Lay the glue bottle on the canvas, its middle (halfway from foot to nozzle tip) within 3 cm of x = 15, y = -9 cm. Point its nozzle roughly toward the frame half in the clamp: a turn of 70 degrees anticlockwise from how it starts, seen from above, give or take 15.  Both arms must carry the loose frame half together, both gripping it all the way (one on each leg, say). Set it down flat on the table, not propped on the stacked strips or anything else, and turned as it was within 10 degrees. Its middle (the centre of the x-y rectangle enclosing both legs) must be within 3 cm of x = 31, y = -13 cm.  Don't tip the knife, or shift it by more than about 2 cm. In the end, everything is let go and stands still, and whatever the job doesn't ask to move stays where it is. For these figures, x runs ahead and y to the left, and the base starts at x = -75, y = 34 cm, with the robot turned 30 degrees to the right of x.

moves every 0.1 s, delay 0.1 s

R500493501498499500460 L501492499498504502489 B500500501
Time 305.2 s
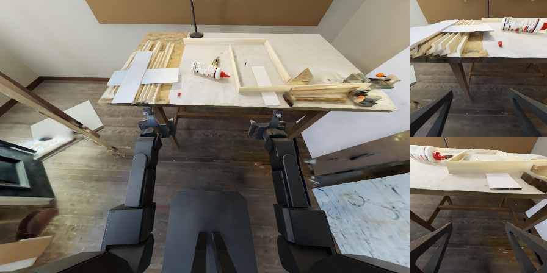C560 R569612336503537593600497498099e577607216 L450609338500536593600498501099e438608218

R500485502495498499460 L504485498496508504489
R501468506494496498460 L503467499496515508493
R501452510494495498477 L504456499495519511500
R501443513493494497494 L504448498495522514500
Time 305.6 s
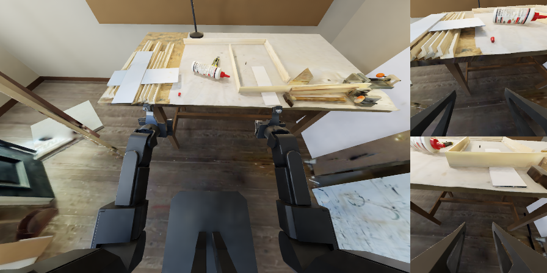C560 R569607336499552586600496503042e580607222 L451603336513548587598505482088e428604223

R498442512492493497500 L508446497494525514500
R499447515492493497500 L509452495493526515500
R497454517491493497500 L510458493493525515500
R497465520490493496500 L513469489492525515500
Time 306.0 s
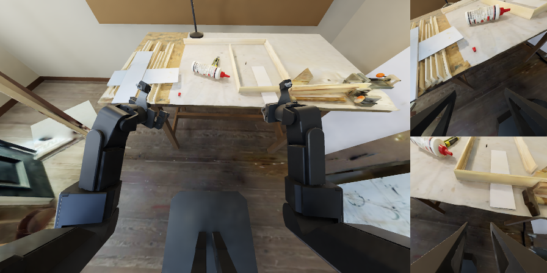C560 R568590340494567574599494514042e587602241 L455585332532564570583516447088e409594238

R496472523489492497500 L515476487492526515500
R498483525486493497500e533465550 L516483486491525515500e458449541
R499488526486494497500e564440550 L517488486490524515500e463445542
R503493527485493493500 L514495482489525518500
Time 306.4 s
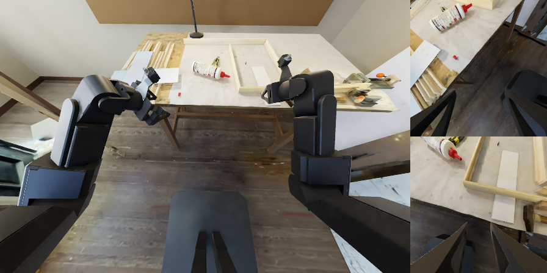C560 R564581349485578560597499526042e597589261 L462577326540579546553521418088e396577255

R507498528485493491500 L519497483489525515500
R499500530485494495500 L521500482488524514500e482433545
R499502528484494495500e513440541 L513501482489524517500e485423546
R506501526485496495500e508444535 L509502485490521516500
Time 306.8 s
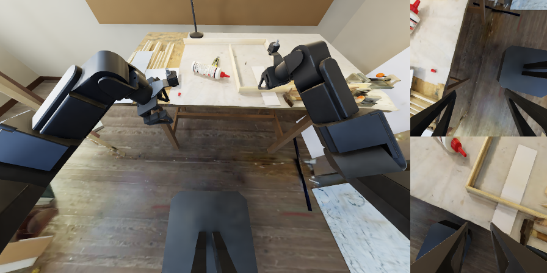C560 R562580359484590541592499539042e612566278 L472575317535592518516514402088e390555272

R510499526488498494500 L512504486490519514500
R505502519490499496500 L512505488492515510500e511459530
R501504515491499498500e494471519 L512502491494512508500
R497502510494498499500e496476515 L509502493495508505500
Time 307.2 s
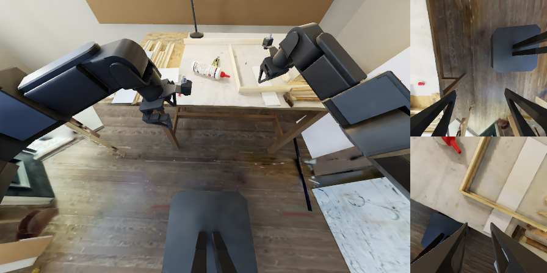C560 R564580367487595527590500543042e613551287 L475574312522597503493504400088e391537284

R500499508496499498500 L509503496497506503500e509481514
R499500503 L505503496497503502500e505484508
R498501501
R496499500 L502502499
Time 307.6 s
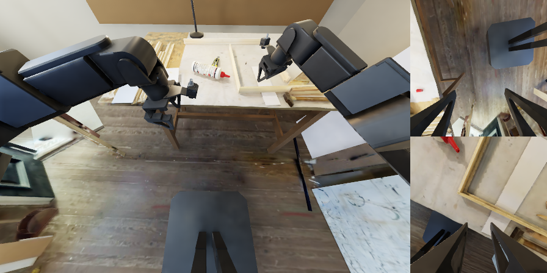C560 R565580369489596525590499543042e612546290 L476574312519598500488502401088e393531288

R496499500 L502503499
R496499500 L502503499
R496499500 L502503498
R496498500 L502503498
R496499500 L502502498
R497498500 L502503498
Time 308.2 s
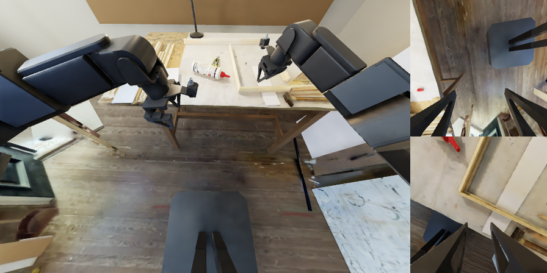C560 R565580369489596524590499544042e612546291 L476575312519598500488502401088e393531288

R498498500 L502503498
R498498500 L502503498
R498498500 L502502498
R498498500 L502503498
R498499501 L502502498
L502503498
L502502498
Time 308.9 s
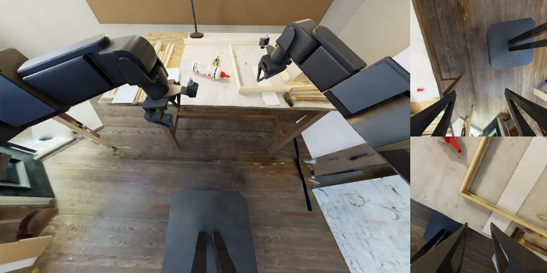C560 R564580369488596524590500544042e611546291 L476575312519598500488502401088e393531288

L502502498
L502502498
L502502498
L502502498
L502502498
L502502498
L502502499
L502501500
hold
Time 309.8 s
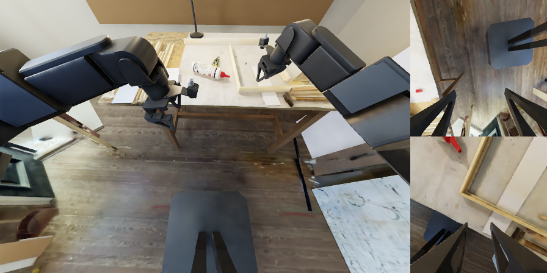C560 R564580369488596524590500544042e611546291 L477575311519598499488501401088e393531289

hold
B505502498
B509504496
B514505494
B518507494
B519507492
B519508492
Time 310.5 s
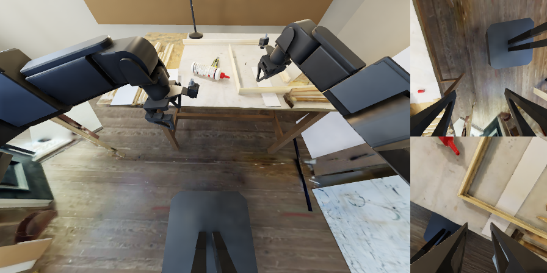C560 R564580369488596524590500544042e611546291 L477575311519598499488501401088e393531288

B519508492
B519508492
B519507492
B519507492
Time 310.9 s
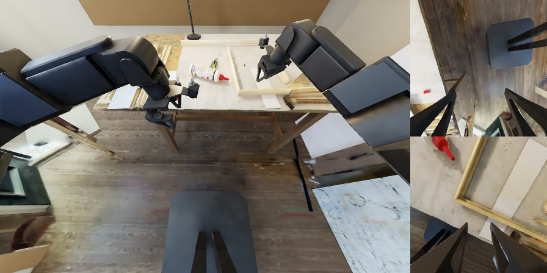C560 R564580369488596524590500544042e611546291 L477575311519598498488501401088e394531288

B519507492
B519508492
B519508492
B519508492
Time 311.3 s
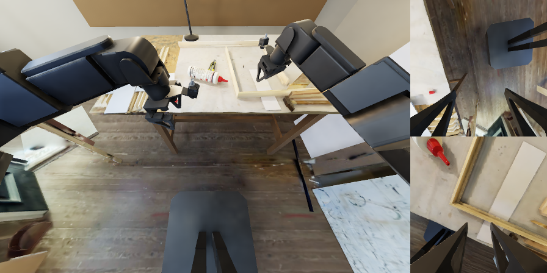C560 R564580369488596524590500544042e611546291 L477575311519598498488501401088e394531288

B519508493
B519508493
B519507492
B519507492
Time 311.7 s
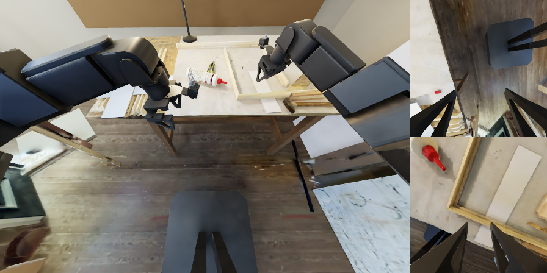C560 R564580369488596524590500544042e611546291 L477575311519598498488501401088e394531288

B519507492
B519508492
B519508492
B519508492
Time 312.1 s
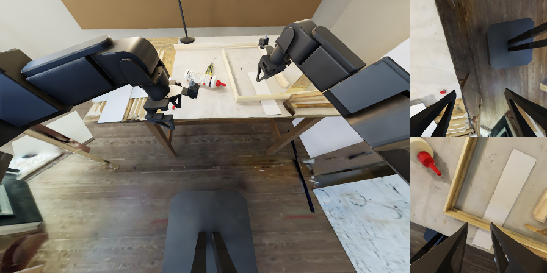C560 R564580369488596524590500544042e611546291 L477575311519598498488501401088e394531288

B519508492
B519508492
B519508492
B520508492
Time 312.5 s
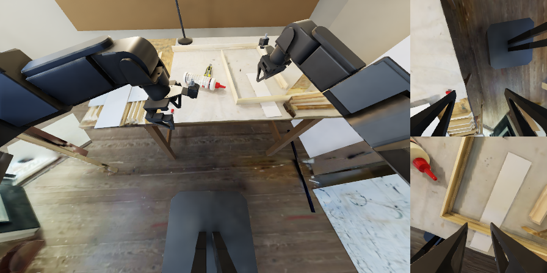C560 R564580369488596524590500544042e611546291 L477575311519598498488501401088e394531288

B520507493
B520507492
B519507492
B519508492
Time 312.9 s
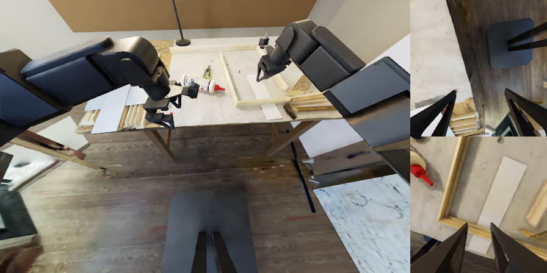C560 R564580369488596524590500544042e611546291 L477575311519598498488501401088e393531288

B519508492
B519508492
B519508492
B519508492
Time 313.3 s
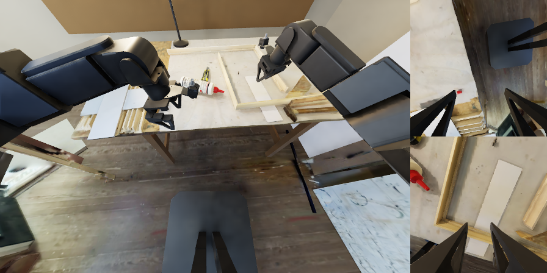C560 R564580369488596524590500544042e611546291 L477575311519598498488501401088e394531288

B519508492
B519508493
B519508493
B519508492
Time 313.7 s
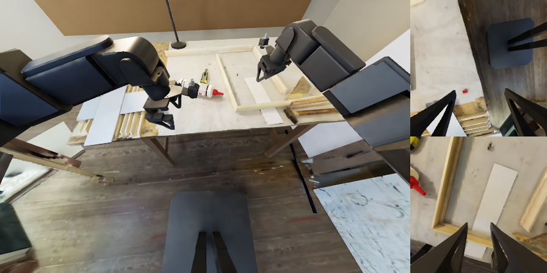C560 R564580369488596524590500544042e611546291 L477575311519598498488501401088e394531288

B519507492
B519507492
B519507492
B519508493
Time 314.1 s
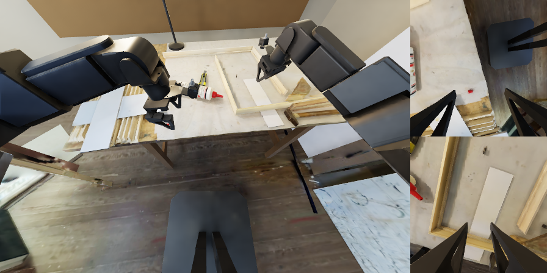C560 R564580369488596524590500544042e611546291 L477575311519598498488501401088e393531288

B519508492
B519508492
B519508492
B519508492
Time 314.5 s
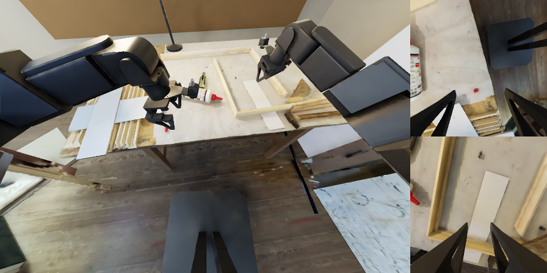C560 R564580369488596524590500544042e611546291 L477575311519598498488501401088e393531288

B519508492
B519508492
B519508492
B519508492
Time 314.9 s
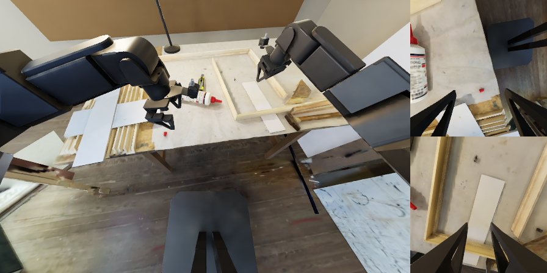C560 R564580369488596524590500544042e611546291 L477575311519598498488501401088e394531288

B519507493
B519507493
B519507492
B519508492
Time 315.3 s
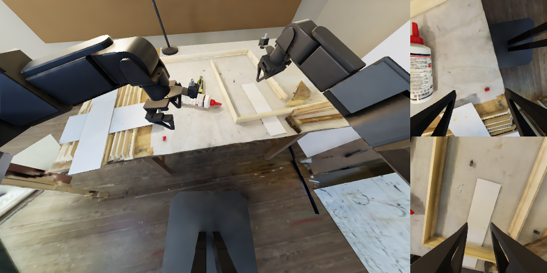C560 R564580369488596524590500544042e611546291 L477575311519598498488501401088e394531288

B519508492
B519508492
B519508492
B519508492
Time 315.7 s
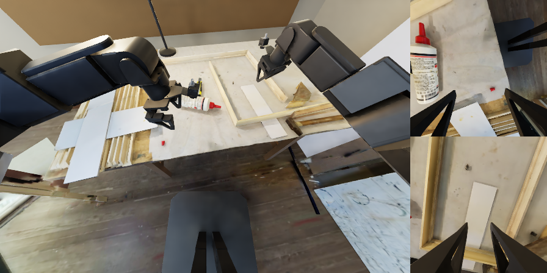C560 R564580369488596524590500544042e611546291 L477575311519598498488501401088e394531288

B519508492
B519508493
B519508492
B519508492
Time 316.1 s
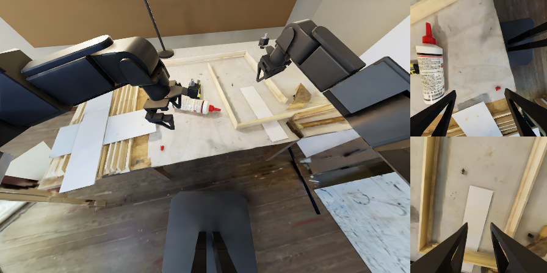C560 R564580369488596524590500544042e611546291 L477575311519598498488501401088e394531288

B519508492
B519508492
B519508492
B519508493
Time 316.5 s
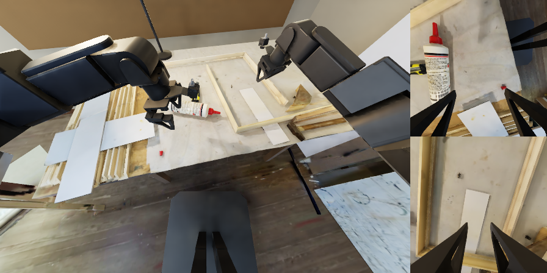C560 R564580369488596524590500544042e611546291 L477575311519598498488501401088e394531288

B518507493
B518507492
B519507492
B519508492
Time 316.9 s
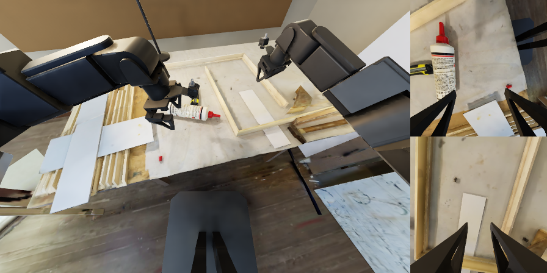C560 R564580369488596524590500544042e611546291 L477575311519598498488501401088e393531288

B519508492
B519508492
B519508492
B519508492
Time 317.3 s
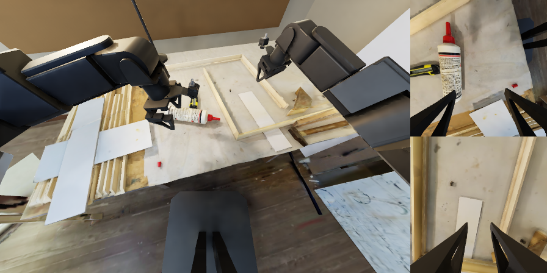C560 R564580369488596524590500544042e611546291 L477575311519598498488501401088e394531288

B519508492
B519508492
B519508492
B519508493
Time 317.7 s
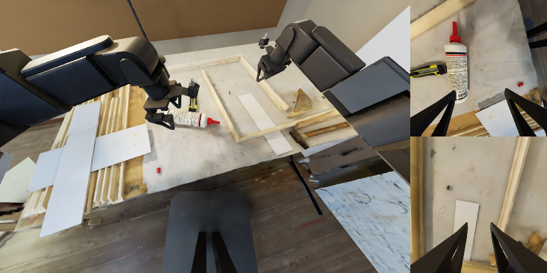C560 R564580369488596524590500544042e611546291 L477575311519598498488501401088e393531288

B519508493
B519508492
B519508492
B519508492
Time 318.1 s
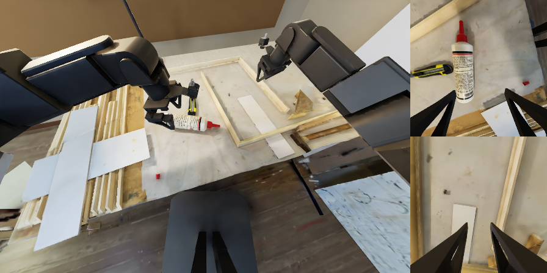C560 R564580369488596524590500544042e611546291 L477575311519598498488501401088e393531288

B519508492
B519508492
B518508492
B518508492
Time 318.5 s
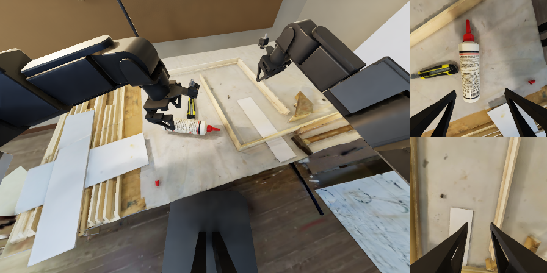C560 R564580369488596524590500544042e611546291 L477575311519598498488501401088e394531288

B518508492
B514506495
B510504497
B505502499
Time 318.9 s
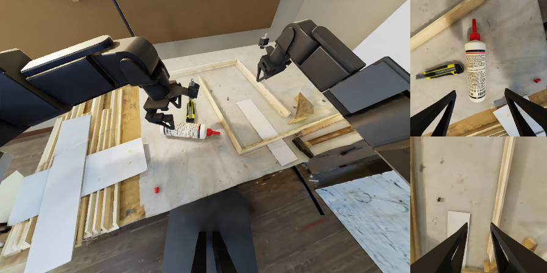C560 R564580369488596524590500544042e611546291 L477575311519598498488501401088e394531288

hold
hold
hold
L497507500500500500493
L495514501500500499493
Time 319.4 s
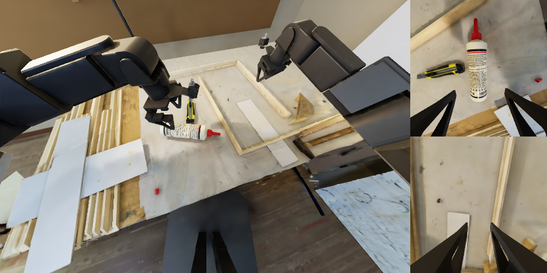C560 R564580369488596524590500544042e611546291 L477576311520598498487501401085e393531288

L491526502500499500493e495497495
L486533505500497501500e494494495
L483536504500497503500
L490534505500497502500
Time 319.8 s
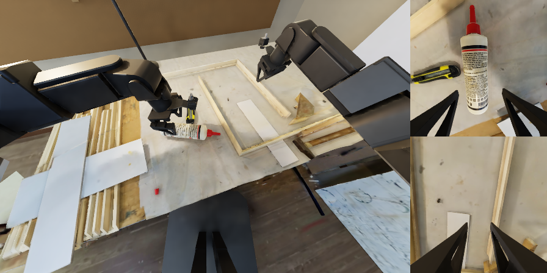C560 R564580369488596524590500544042e611546291 L475587312520598500488503401078e393533287

L495532500
L497527500e503503502
L498516502e502496504
L497510503
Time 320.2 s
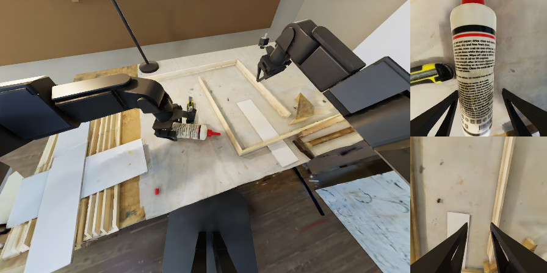C560 R564580369488596524590500544042e611546291 L473599311520598497489499401078e393536286

L499503506
L499502505
L500502503
L500501503
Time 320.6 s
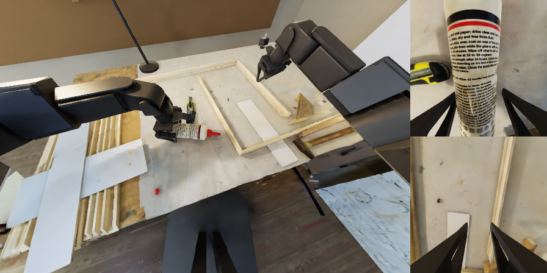C560 R564580369488596524590500544042e611546291 L473600312519598498489500401078e393536287

L500500503501500500493
L500500503501500500493e501494503
L500500502501500500486e501494503
L498499503501501501486
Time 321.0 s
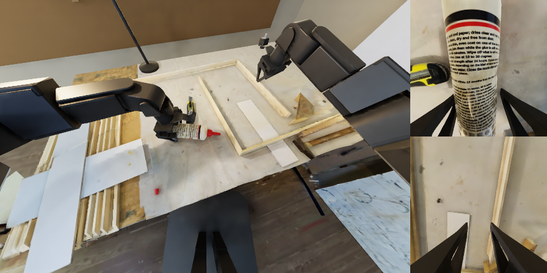C560 R564580369488596524590500544042e611546291 L473601311520598497489500401067e393535287

L499497503501500501486
L499498503501500501486
L500498502501500500486
L500498502501500500486
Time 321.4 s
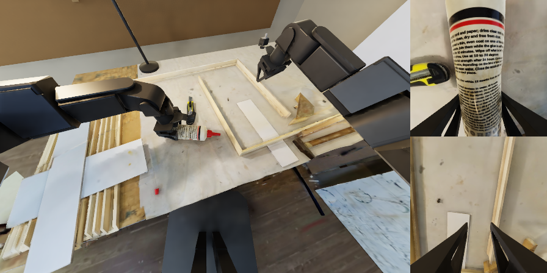C560 R564580369488596524590500544042e611546291 L473601312520598498489500401057e393535287

L500498502501500501493
L499498503501500501493
L500498503501500500493
L500498502
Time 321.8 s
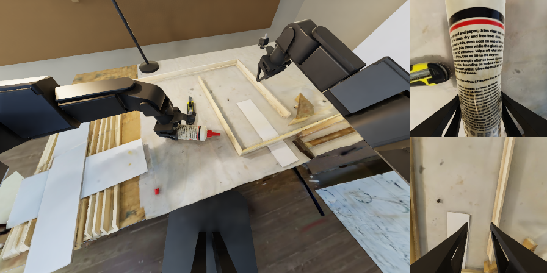C560 R564580369488596524590500544042e611546291 L473601312520598498489500401056e393534287

L500498502
L499498502
L499498503
L499499503
L500498502
L499498502
L499498502
L499498503
L500499503
L500498503
L499498502
L499498502
L499498502
L500498503
L500499503
L500499502
L499498502
L499498502
L499499502
L500499502
L500498502
L499498502
L499499503
L499492503
L500485502
L500468503
L501455503502499499490
L492456509504486499490
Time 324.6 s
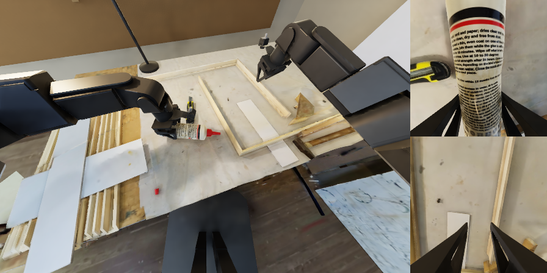C560 R564580369488596524590500544042e611546291 L473593311518598496489497401056e392530287

L484465512503474499490e481475483
L477480509502471499490e480481479
L477488509503471500490
L478496505501470500490
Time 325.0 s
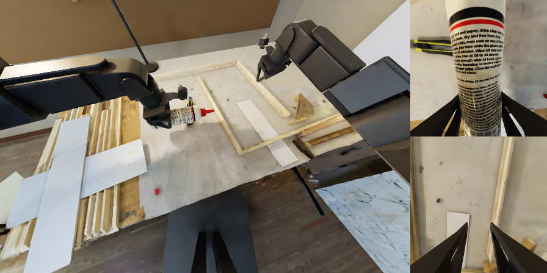C560 R564580369488596524590500544042e611546291 L465585317518598507532501405056e387524282

L479498504500470499490
L480498504501470499490
L480496507502469499490
L481504507502471499490e495500493
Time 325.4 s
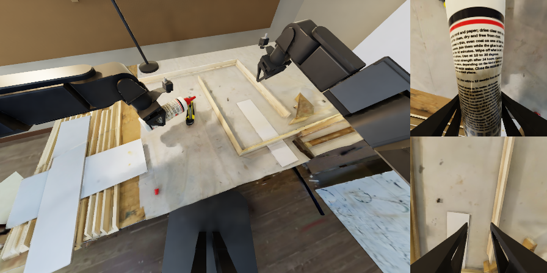C560 R564580369488596524590500544042e611546291 L456587319512598513572500431056e383525277

L482511508502472499490e498503496
L487519502500484500490
L496523498500495499490
L497519499
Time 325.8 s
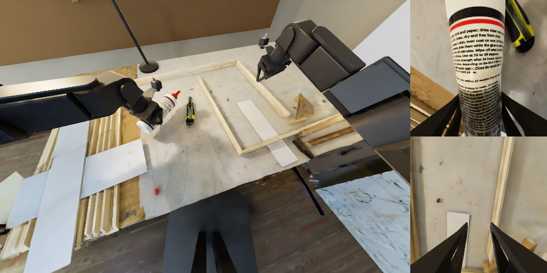C560 R564580369488596524590500544042e611546291 L452594320510598517587500451056e382528276

L497513503
L499507505
L499504505
L501503503
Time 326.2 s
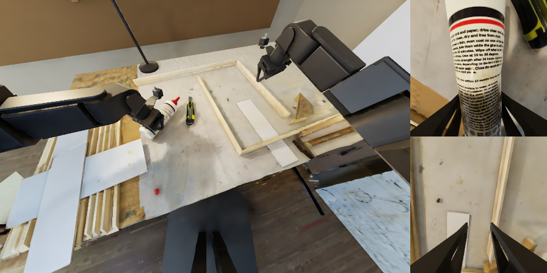C560 R564580369488596524590500544042e611546291 L451599320509598517588500453056e383530275

L501502503
L502501504
L502500504
L503499504
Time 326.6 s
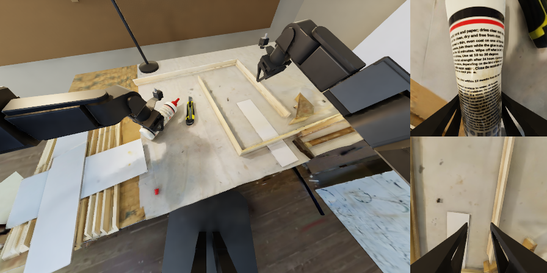C560 R564580369488596524590500544042e611546291 L450600320509598517588500453056e383531275

L503498504
L503498504501501500523
L503498504501500500523
L503498503501500500517
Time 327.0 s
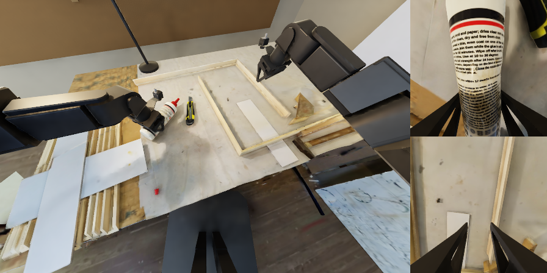C560 R564580369488596524590500544042e611546291 L450600320509598517588500453076e383531275

L504498503
L504498504
L504498503
L504498503
L504498503
L504498503
L504498503
L504497504
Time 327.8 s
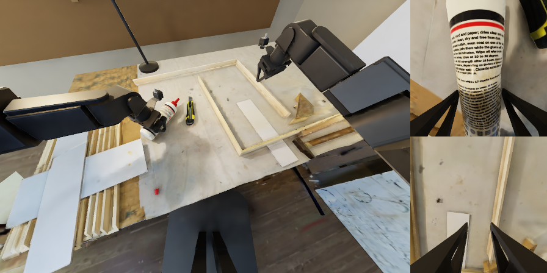C560 R564580369488596524590500544042e611546291 L451600320509598517588500453077e383531276

L503498502
hold
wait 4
L500488501
L500476501
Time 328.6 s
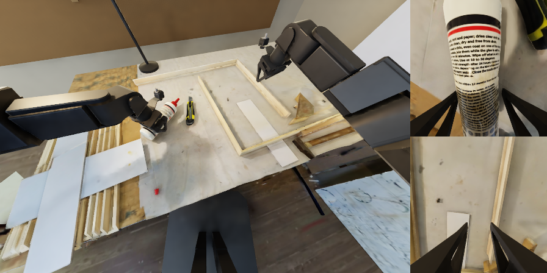C560 R564580369488596524590500544042e611546291 L451600320508598516588501453077e383529276

L501454505
L502441505502501499500
L505450524502507499500
L506467540501511500500
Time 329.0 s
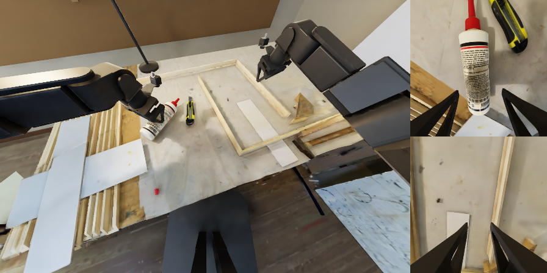C560 R564580369488596524590500544042e611546291 L454582323510598516584500446077e384524279

L505488556499510502500
L511497562499513501500e530486536
L509502563498512502465e534485537
L503504563498511504465
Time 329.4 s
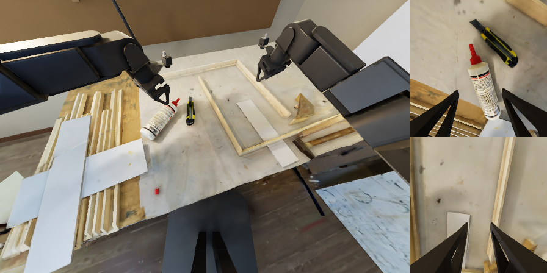C560 R564580369488596524590500544042e611546291 L459578344511599513570501428065e394519289

L505506562498511503478
L505506562498510503500
L503503557498508503500
L500502551499506502500e551489528
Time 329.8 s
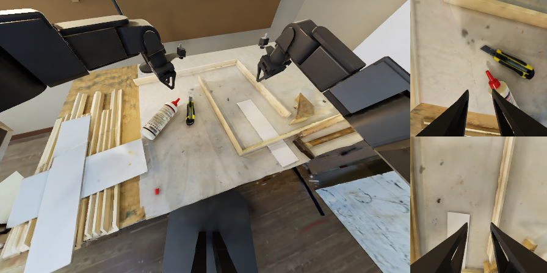C560 R564580369488596524590500544042e611546291 L465581365511599507552501414041e411517302

L497502539499503502500e543488521
L493500533499501504500
L495500522499501501500
L496500516500499500500
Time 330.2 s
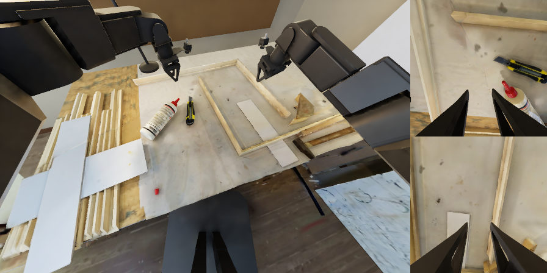C560 R564580369488596524590500544042e611546291 L467581377509599505545500410041e425515309

L494500507
L495500503
L498500500
L498501500
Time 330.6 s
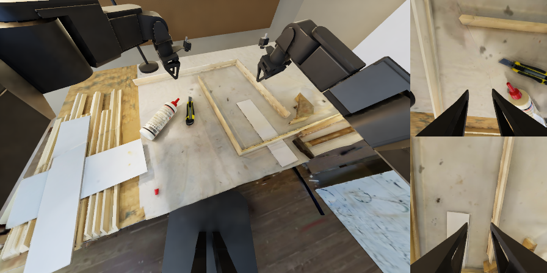C560 R564580369488596524590500544042e611546291 L466581379509599505545500411041e429515311

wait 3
B506503498
B510505496
B515506494
B518508494
B519508493
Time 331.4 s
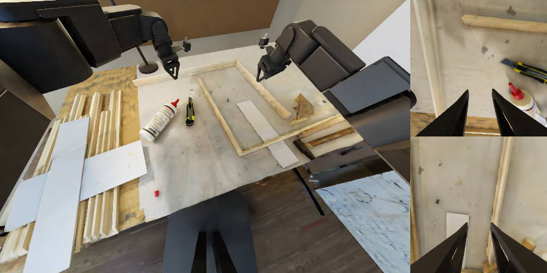C560 R564580369488596524590500544042e611546291 L465582379509599505546500411041e429515311

B519508493
B518508494
B518508494
B518508493
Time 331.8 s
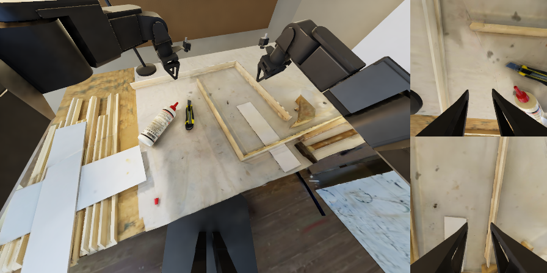C560 R564580369488596524590500544042e611546291 L465582379509599505546500411041e429515311

B518509493
B518509493
B518509493
B518508494
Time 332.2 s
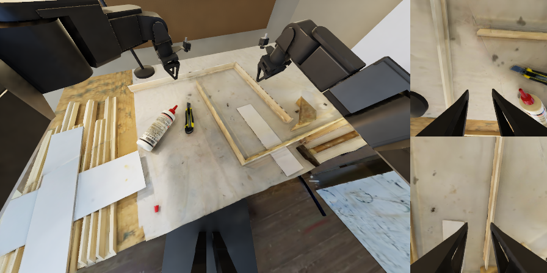C560 R564580369488596524590500544042e611546291 L465582379509599505546500411041e429515311

B518508494
B518508494
B518508494
B518508493
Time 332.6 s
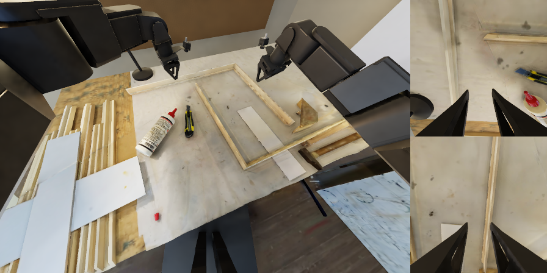C560 R564580369488596524590500544042e611546291 L465582379509599505546500411041e429515311

B518508493
B518508493
B518508493
B518508493
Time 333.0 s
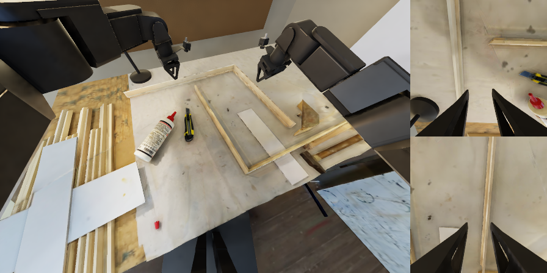C560 R564580369488596524590500544042e611546291 L465582379509599505546500411041e429515311

B518508494
B518508494
B519508494
B519508494
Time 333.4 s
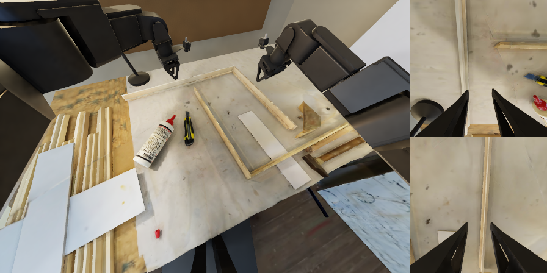C560 R564580369488596524590500544042e611546291 L465582379509599505546500411041e429515311

B519508493
B519507493
B518507493
B518507493
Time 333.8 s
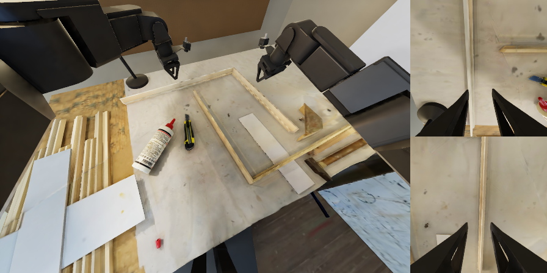C560 R564580369488596524590500544042e611546291 L465582379509599505546500411041e429515311

B518507493
B519507494
B519507493
B515505495
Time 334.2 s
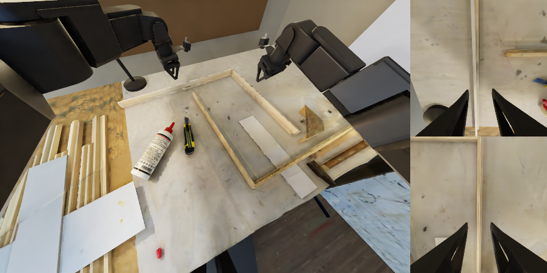C560 R564580369488596524590500544042e611546291 L465582379509599505546500411041e429515310

B510503497
B505501499
hold
hold
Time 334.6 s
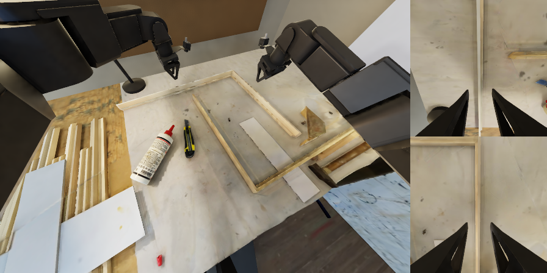C560 R564580369488596524590500544042e611546291 L465582379509599505546500411041e430516311

hold
R500514500 L503514501
R500527501 L506526502
R501531499 L506529500
R501536496497500499500e501498500 L504530497
R499530497e502493501 L499523499
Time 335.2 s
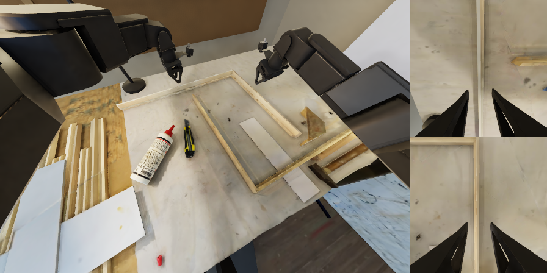C560 R562588371486595526590501544042e611547291 L468590380510599506545500411041e433519312

R505523496497500497500 L498520500
R509511502 L498518499
R506510501 L500516498
R505511499e503493501 L500513498
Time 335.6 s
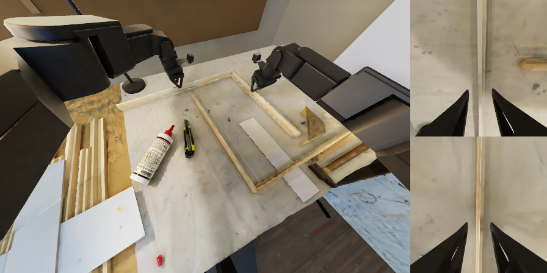C560 R563594370487596525589501545042e611547291 L468595380510599506546500411041e435522312

R504511498e503490501 L499511498
R507510498 L499511498
R506505501 L499512498
R505507501 L500512498
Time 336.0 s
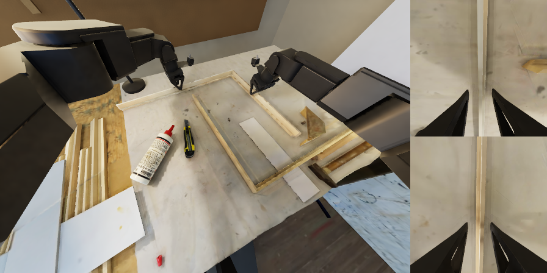C560 R563597370487596524589500545042e611545291 L468598381510599506546501411041e436523313

R504507500 L500510498
R503506499e502492502 L500507498
R502505498499500499460e502492501 L500505498499500501460
R506502499500500498460 L500504498499500501460
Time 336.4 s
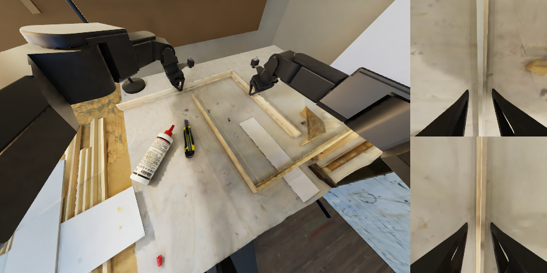C560 R562600369487596523589501545027e611545292 L468599380510599506546500411027e437524313

R506500500500501499473 L500504498500501501473
R504500500500500500494 L501505498500501501493
R502499500500500500494 L499504499500500501494
R502499500500500500494 L498504499499500501494
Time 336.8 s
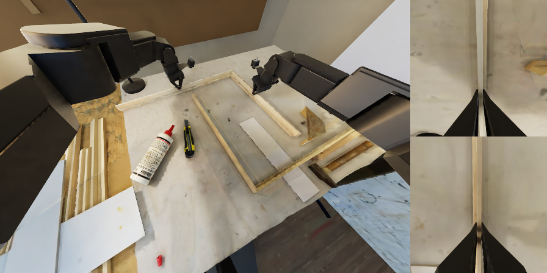C560 R563600370488596524590500544007e611544292 L468599380510599505545500411007e437524313

L499504499
R502499500 L499504499
R502500500 L499504499
R502500500 L499504499
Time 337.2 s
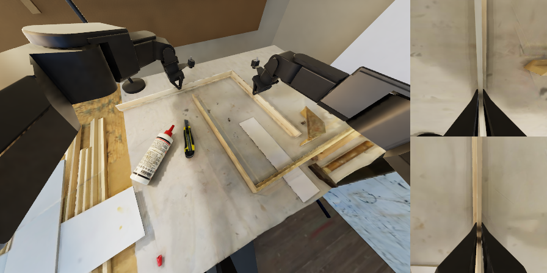C560 R563600370488596524590500544007e611543292 L468599380510599505544500410007e437524313

R502500499 L499504499
R502500499 L499504499
R502500499 L499504499
R502500500 L499504499
R502500500 L499504499
L499504499
L499504499
L499504499
L499504499
R501493500 L499497499
R501487500 L498490499
R501475500 L498477500
R498465501 L498465502
R487453501e503474505 L486453502
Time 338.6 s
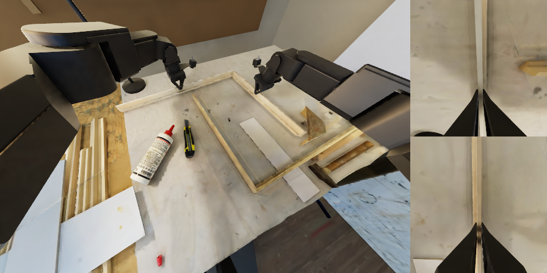C560 R565595369489597522590500544007e612540292 L470595379508600502544498410007e435521312

R478450499503499501494e500471507 L477448499
R464464492503498500494 L463465491
R454483486 L453481486
R445496482 L444493482
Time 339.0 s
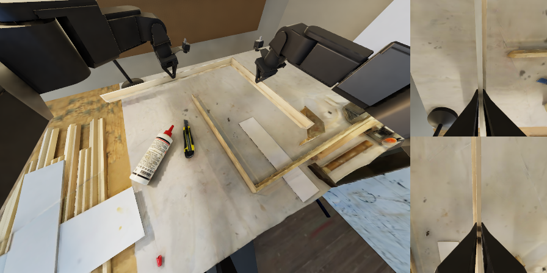C560 R555581366489597523590500543007e610534295 L460581377509600504544500410007e424515308

R444499481e477494517 L445496482
R447500481e476490517 L447495482
R450496482 L448495482
R449496482 L448495482
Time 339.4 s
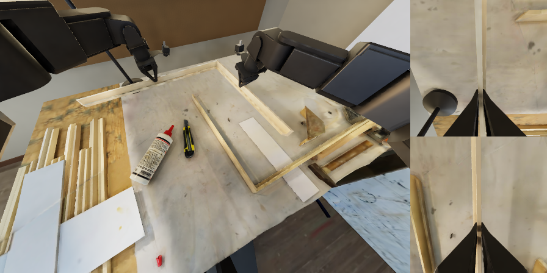C560 R536581359488597523590500543007e602533301 L440582370509600504544499410007e409514301

R447498481 L446495482
R448498481e465489518 L447495482
R448498481e463485518 L447495482
R451493483 L448495482
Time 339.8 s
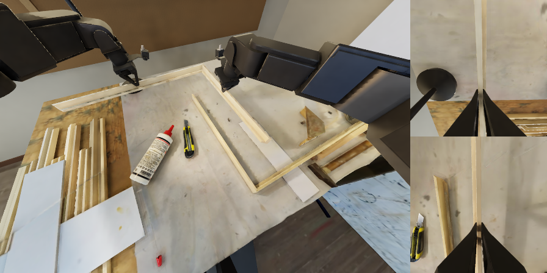C560 R517582353489597523590500543007e589533307 L422582363509600503544499410007e398513293

R449496482 L447495482
R448497481 L447494482
R448497482e453487511 L447495482
R450503483e453488509 L448501483
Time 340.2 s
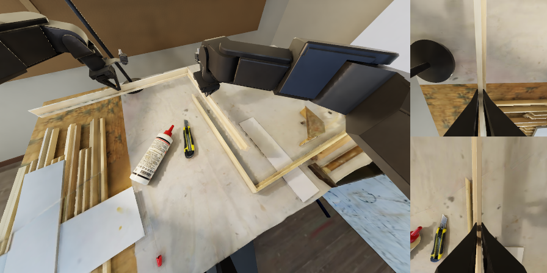C560 R498583345487597522590502544007e574530311 L403582356508600503543499410007e391513287

R453504486 L452507484
R467519489 L466518488
R478530491 L478528490
R490531494 L489528494
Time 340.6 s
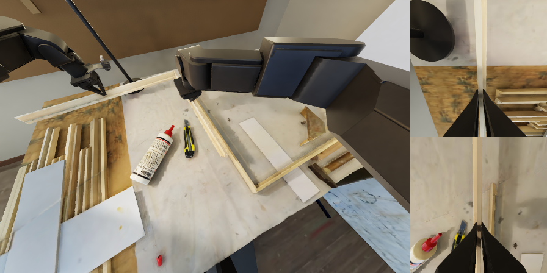C560 R485588342488596524590500544007e563531313 L390589353509599505544501410007e388516284

R494526496 L492522496
R497519499 L496514500
R498516499e494505499 L496510501
R498511499e494503499 L496508500
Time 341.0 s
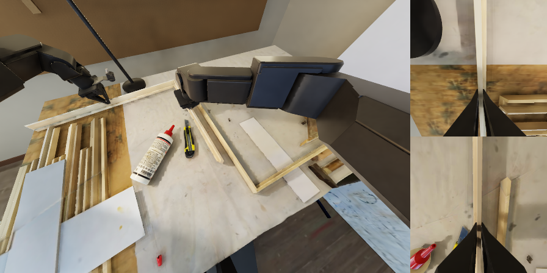C560 R484596342487596525589500545007e561537312 L389597352509599505544500410007e389520285

R498510498 L496508498
R497508498 L495505498
R498508497 L495506497
R498505497 L496505497
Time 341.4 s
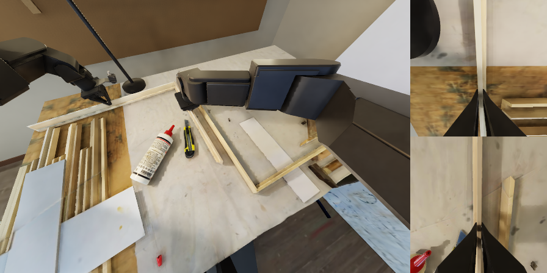C560 R484598342487596524590501545007e560537312 L389598352509599505544500410007e389521285

R498504498 L495504497
R498503498 L496504497
R498503498 L495504497
R498502498 L495503497
R498502498 L495503497
R498502498 L496503497
R498502498 L496503498
R498502498 L496503498
R498502498 L496503497
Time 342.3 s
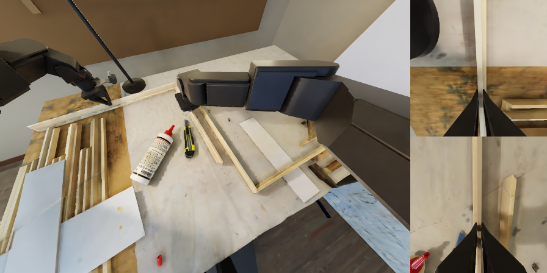C560 R484599342488596524590500544007e560538312 L389599352509599505544500410007e390521285

R497501498 L495503497
R497500498 L496502498
R498500498 L496502497
R498500498 L496502497
R498500498 L497502498
R498500498 L497502498
R498500498 L496502498
R498500498 L497502498
R498500499 L496502497
L497502498
L497502498
R499500499500500500523 L497502498500499500523
R499500499500500500523 L497502498500499501523
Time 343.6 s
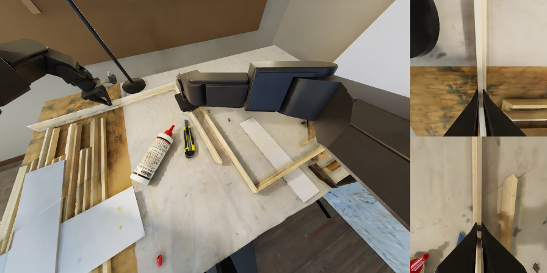C560 R484599342488596525590500544010e559538312 L389599352509599505545501410010e390521285

R499500499500500500519 L497502497500500500519
L499498498
R502500501 L498497498
R502500501 L500497499
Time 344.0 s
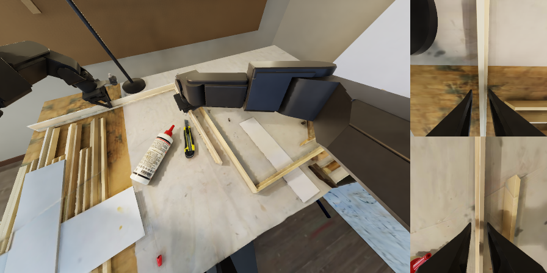C560 R483599341487596524589500545029e559538312 L388600352508600505545501411028e390522285

R502500501 L500497499
R502493500 L500490499
R502486501 L500482499
R501468501 L500466500
R500452503 L496451500
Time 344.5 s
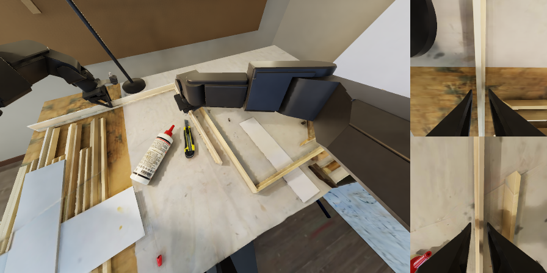C560 R484597340490597522590500544029e559535312 L390596352509600503545499411028e389520285

R498451505503499501500 L492455499
R498462503 L493468497
R500482500 L496484496
R500491500 L496493497
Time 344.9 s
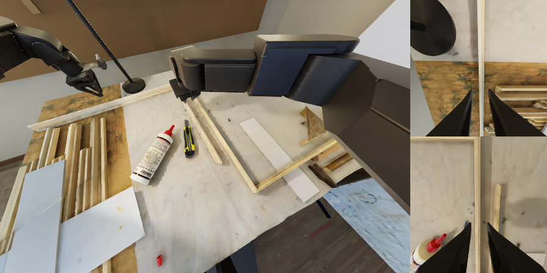C560 R483584341489596525590498544029e559527314 L389584352509599505545500411028e388514283

R500495499 L496494497
R500495499 L496494497
R500495499 L496494498
R500495499 L496494498
R501495500 L496494498
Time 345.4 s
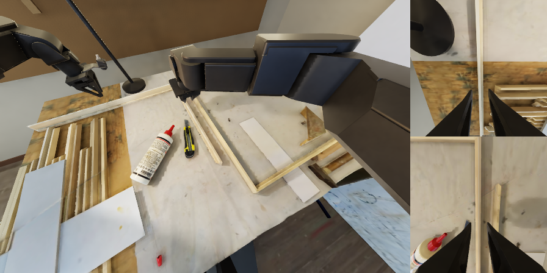C560 R483584341489596525590499544029e559527314 L389584352509600504545500410028e388514283

R501495501 L495494498
R501496502 L496494498
R502496502 L495494498
R502496502 L495494498
R502496502 L495494498
R502496502 L496494498
R502496502 L496494498
R502497502 L495494498
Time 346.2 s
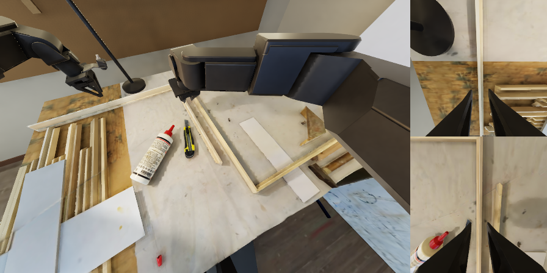C560 R483583341489596525589499545029e559527314 L389584352509600504545500410028e388514283

R501499501 L496494498
L495494498
L495494498
L495494498
L496494498
L496494498
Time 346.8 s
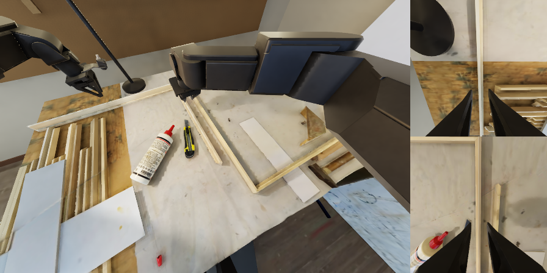C560 R483583341489596525590499544029e560527314 L389584352509600504544500410028e387514283

L496495498
L497497498
L497496498
L497497498
L499497499
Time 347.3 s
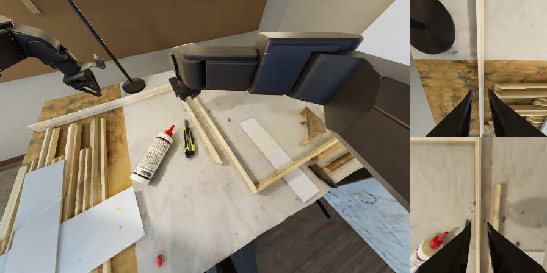C560 R483583341489596525590499544029e560527314 L388583352509599505545500411028e387513282

L499498499
L499498499
L499498499
L499498499
L499498499
L499498499
L499498499
L499498499
L499498499
L499498499
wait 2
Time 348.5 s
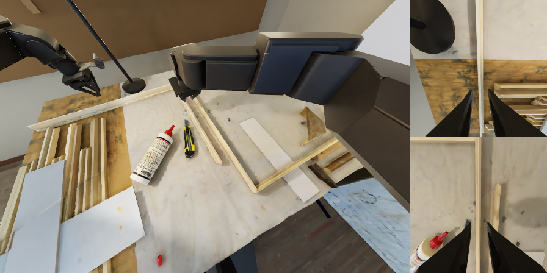C560 R483583341489596525590499544029e560527314 L388583352509599505545500411028e387513282

done
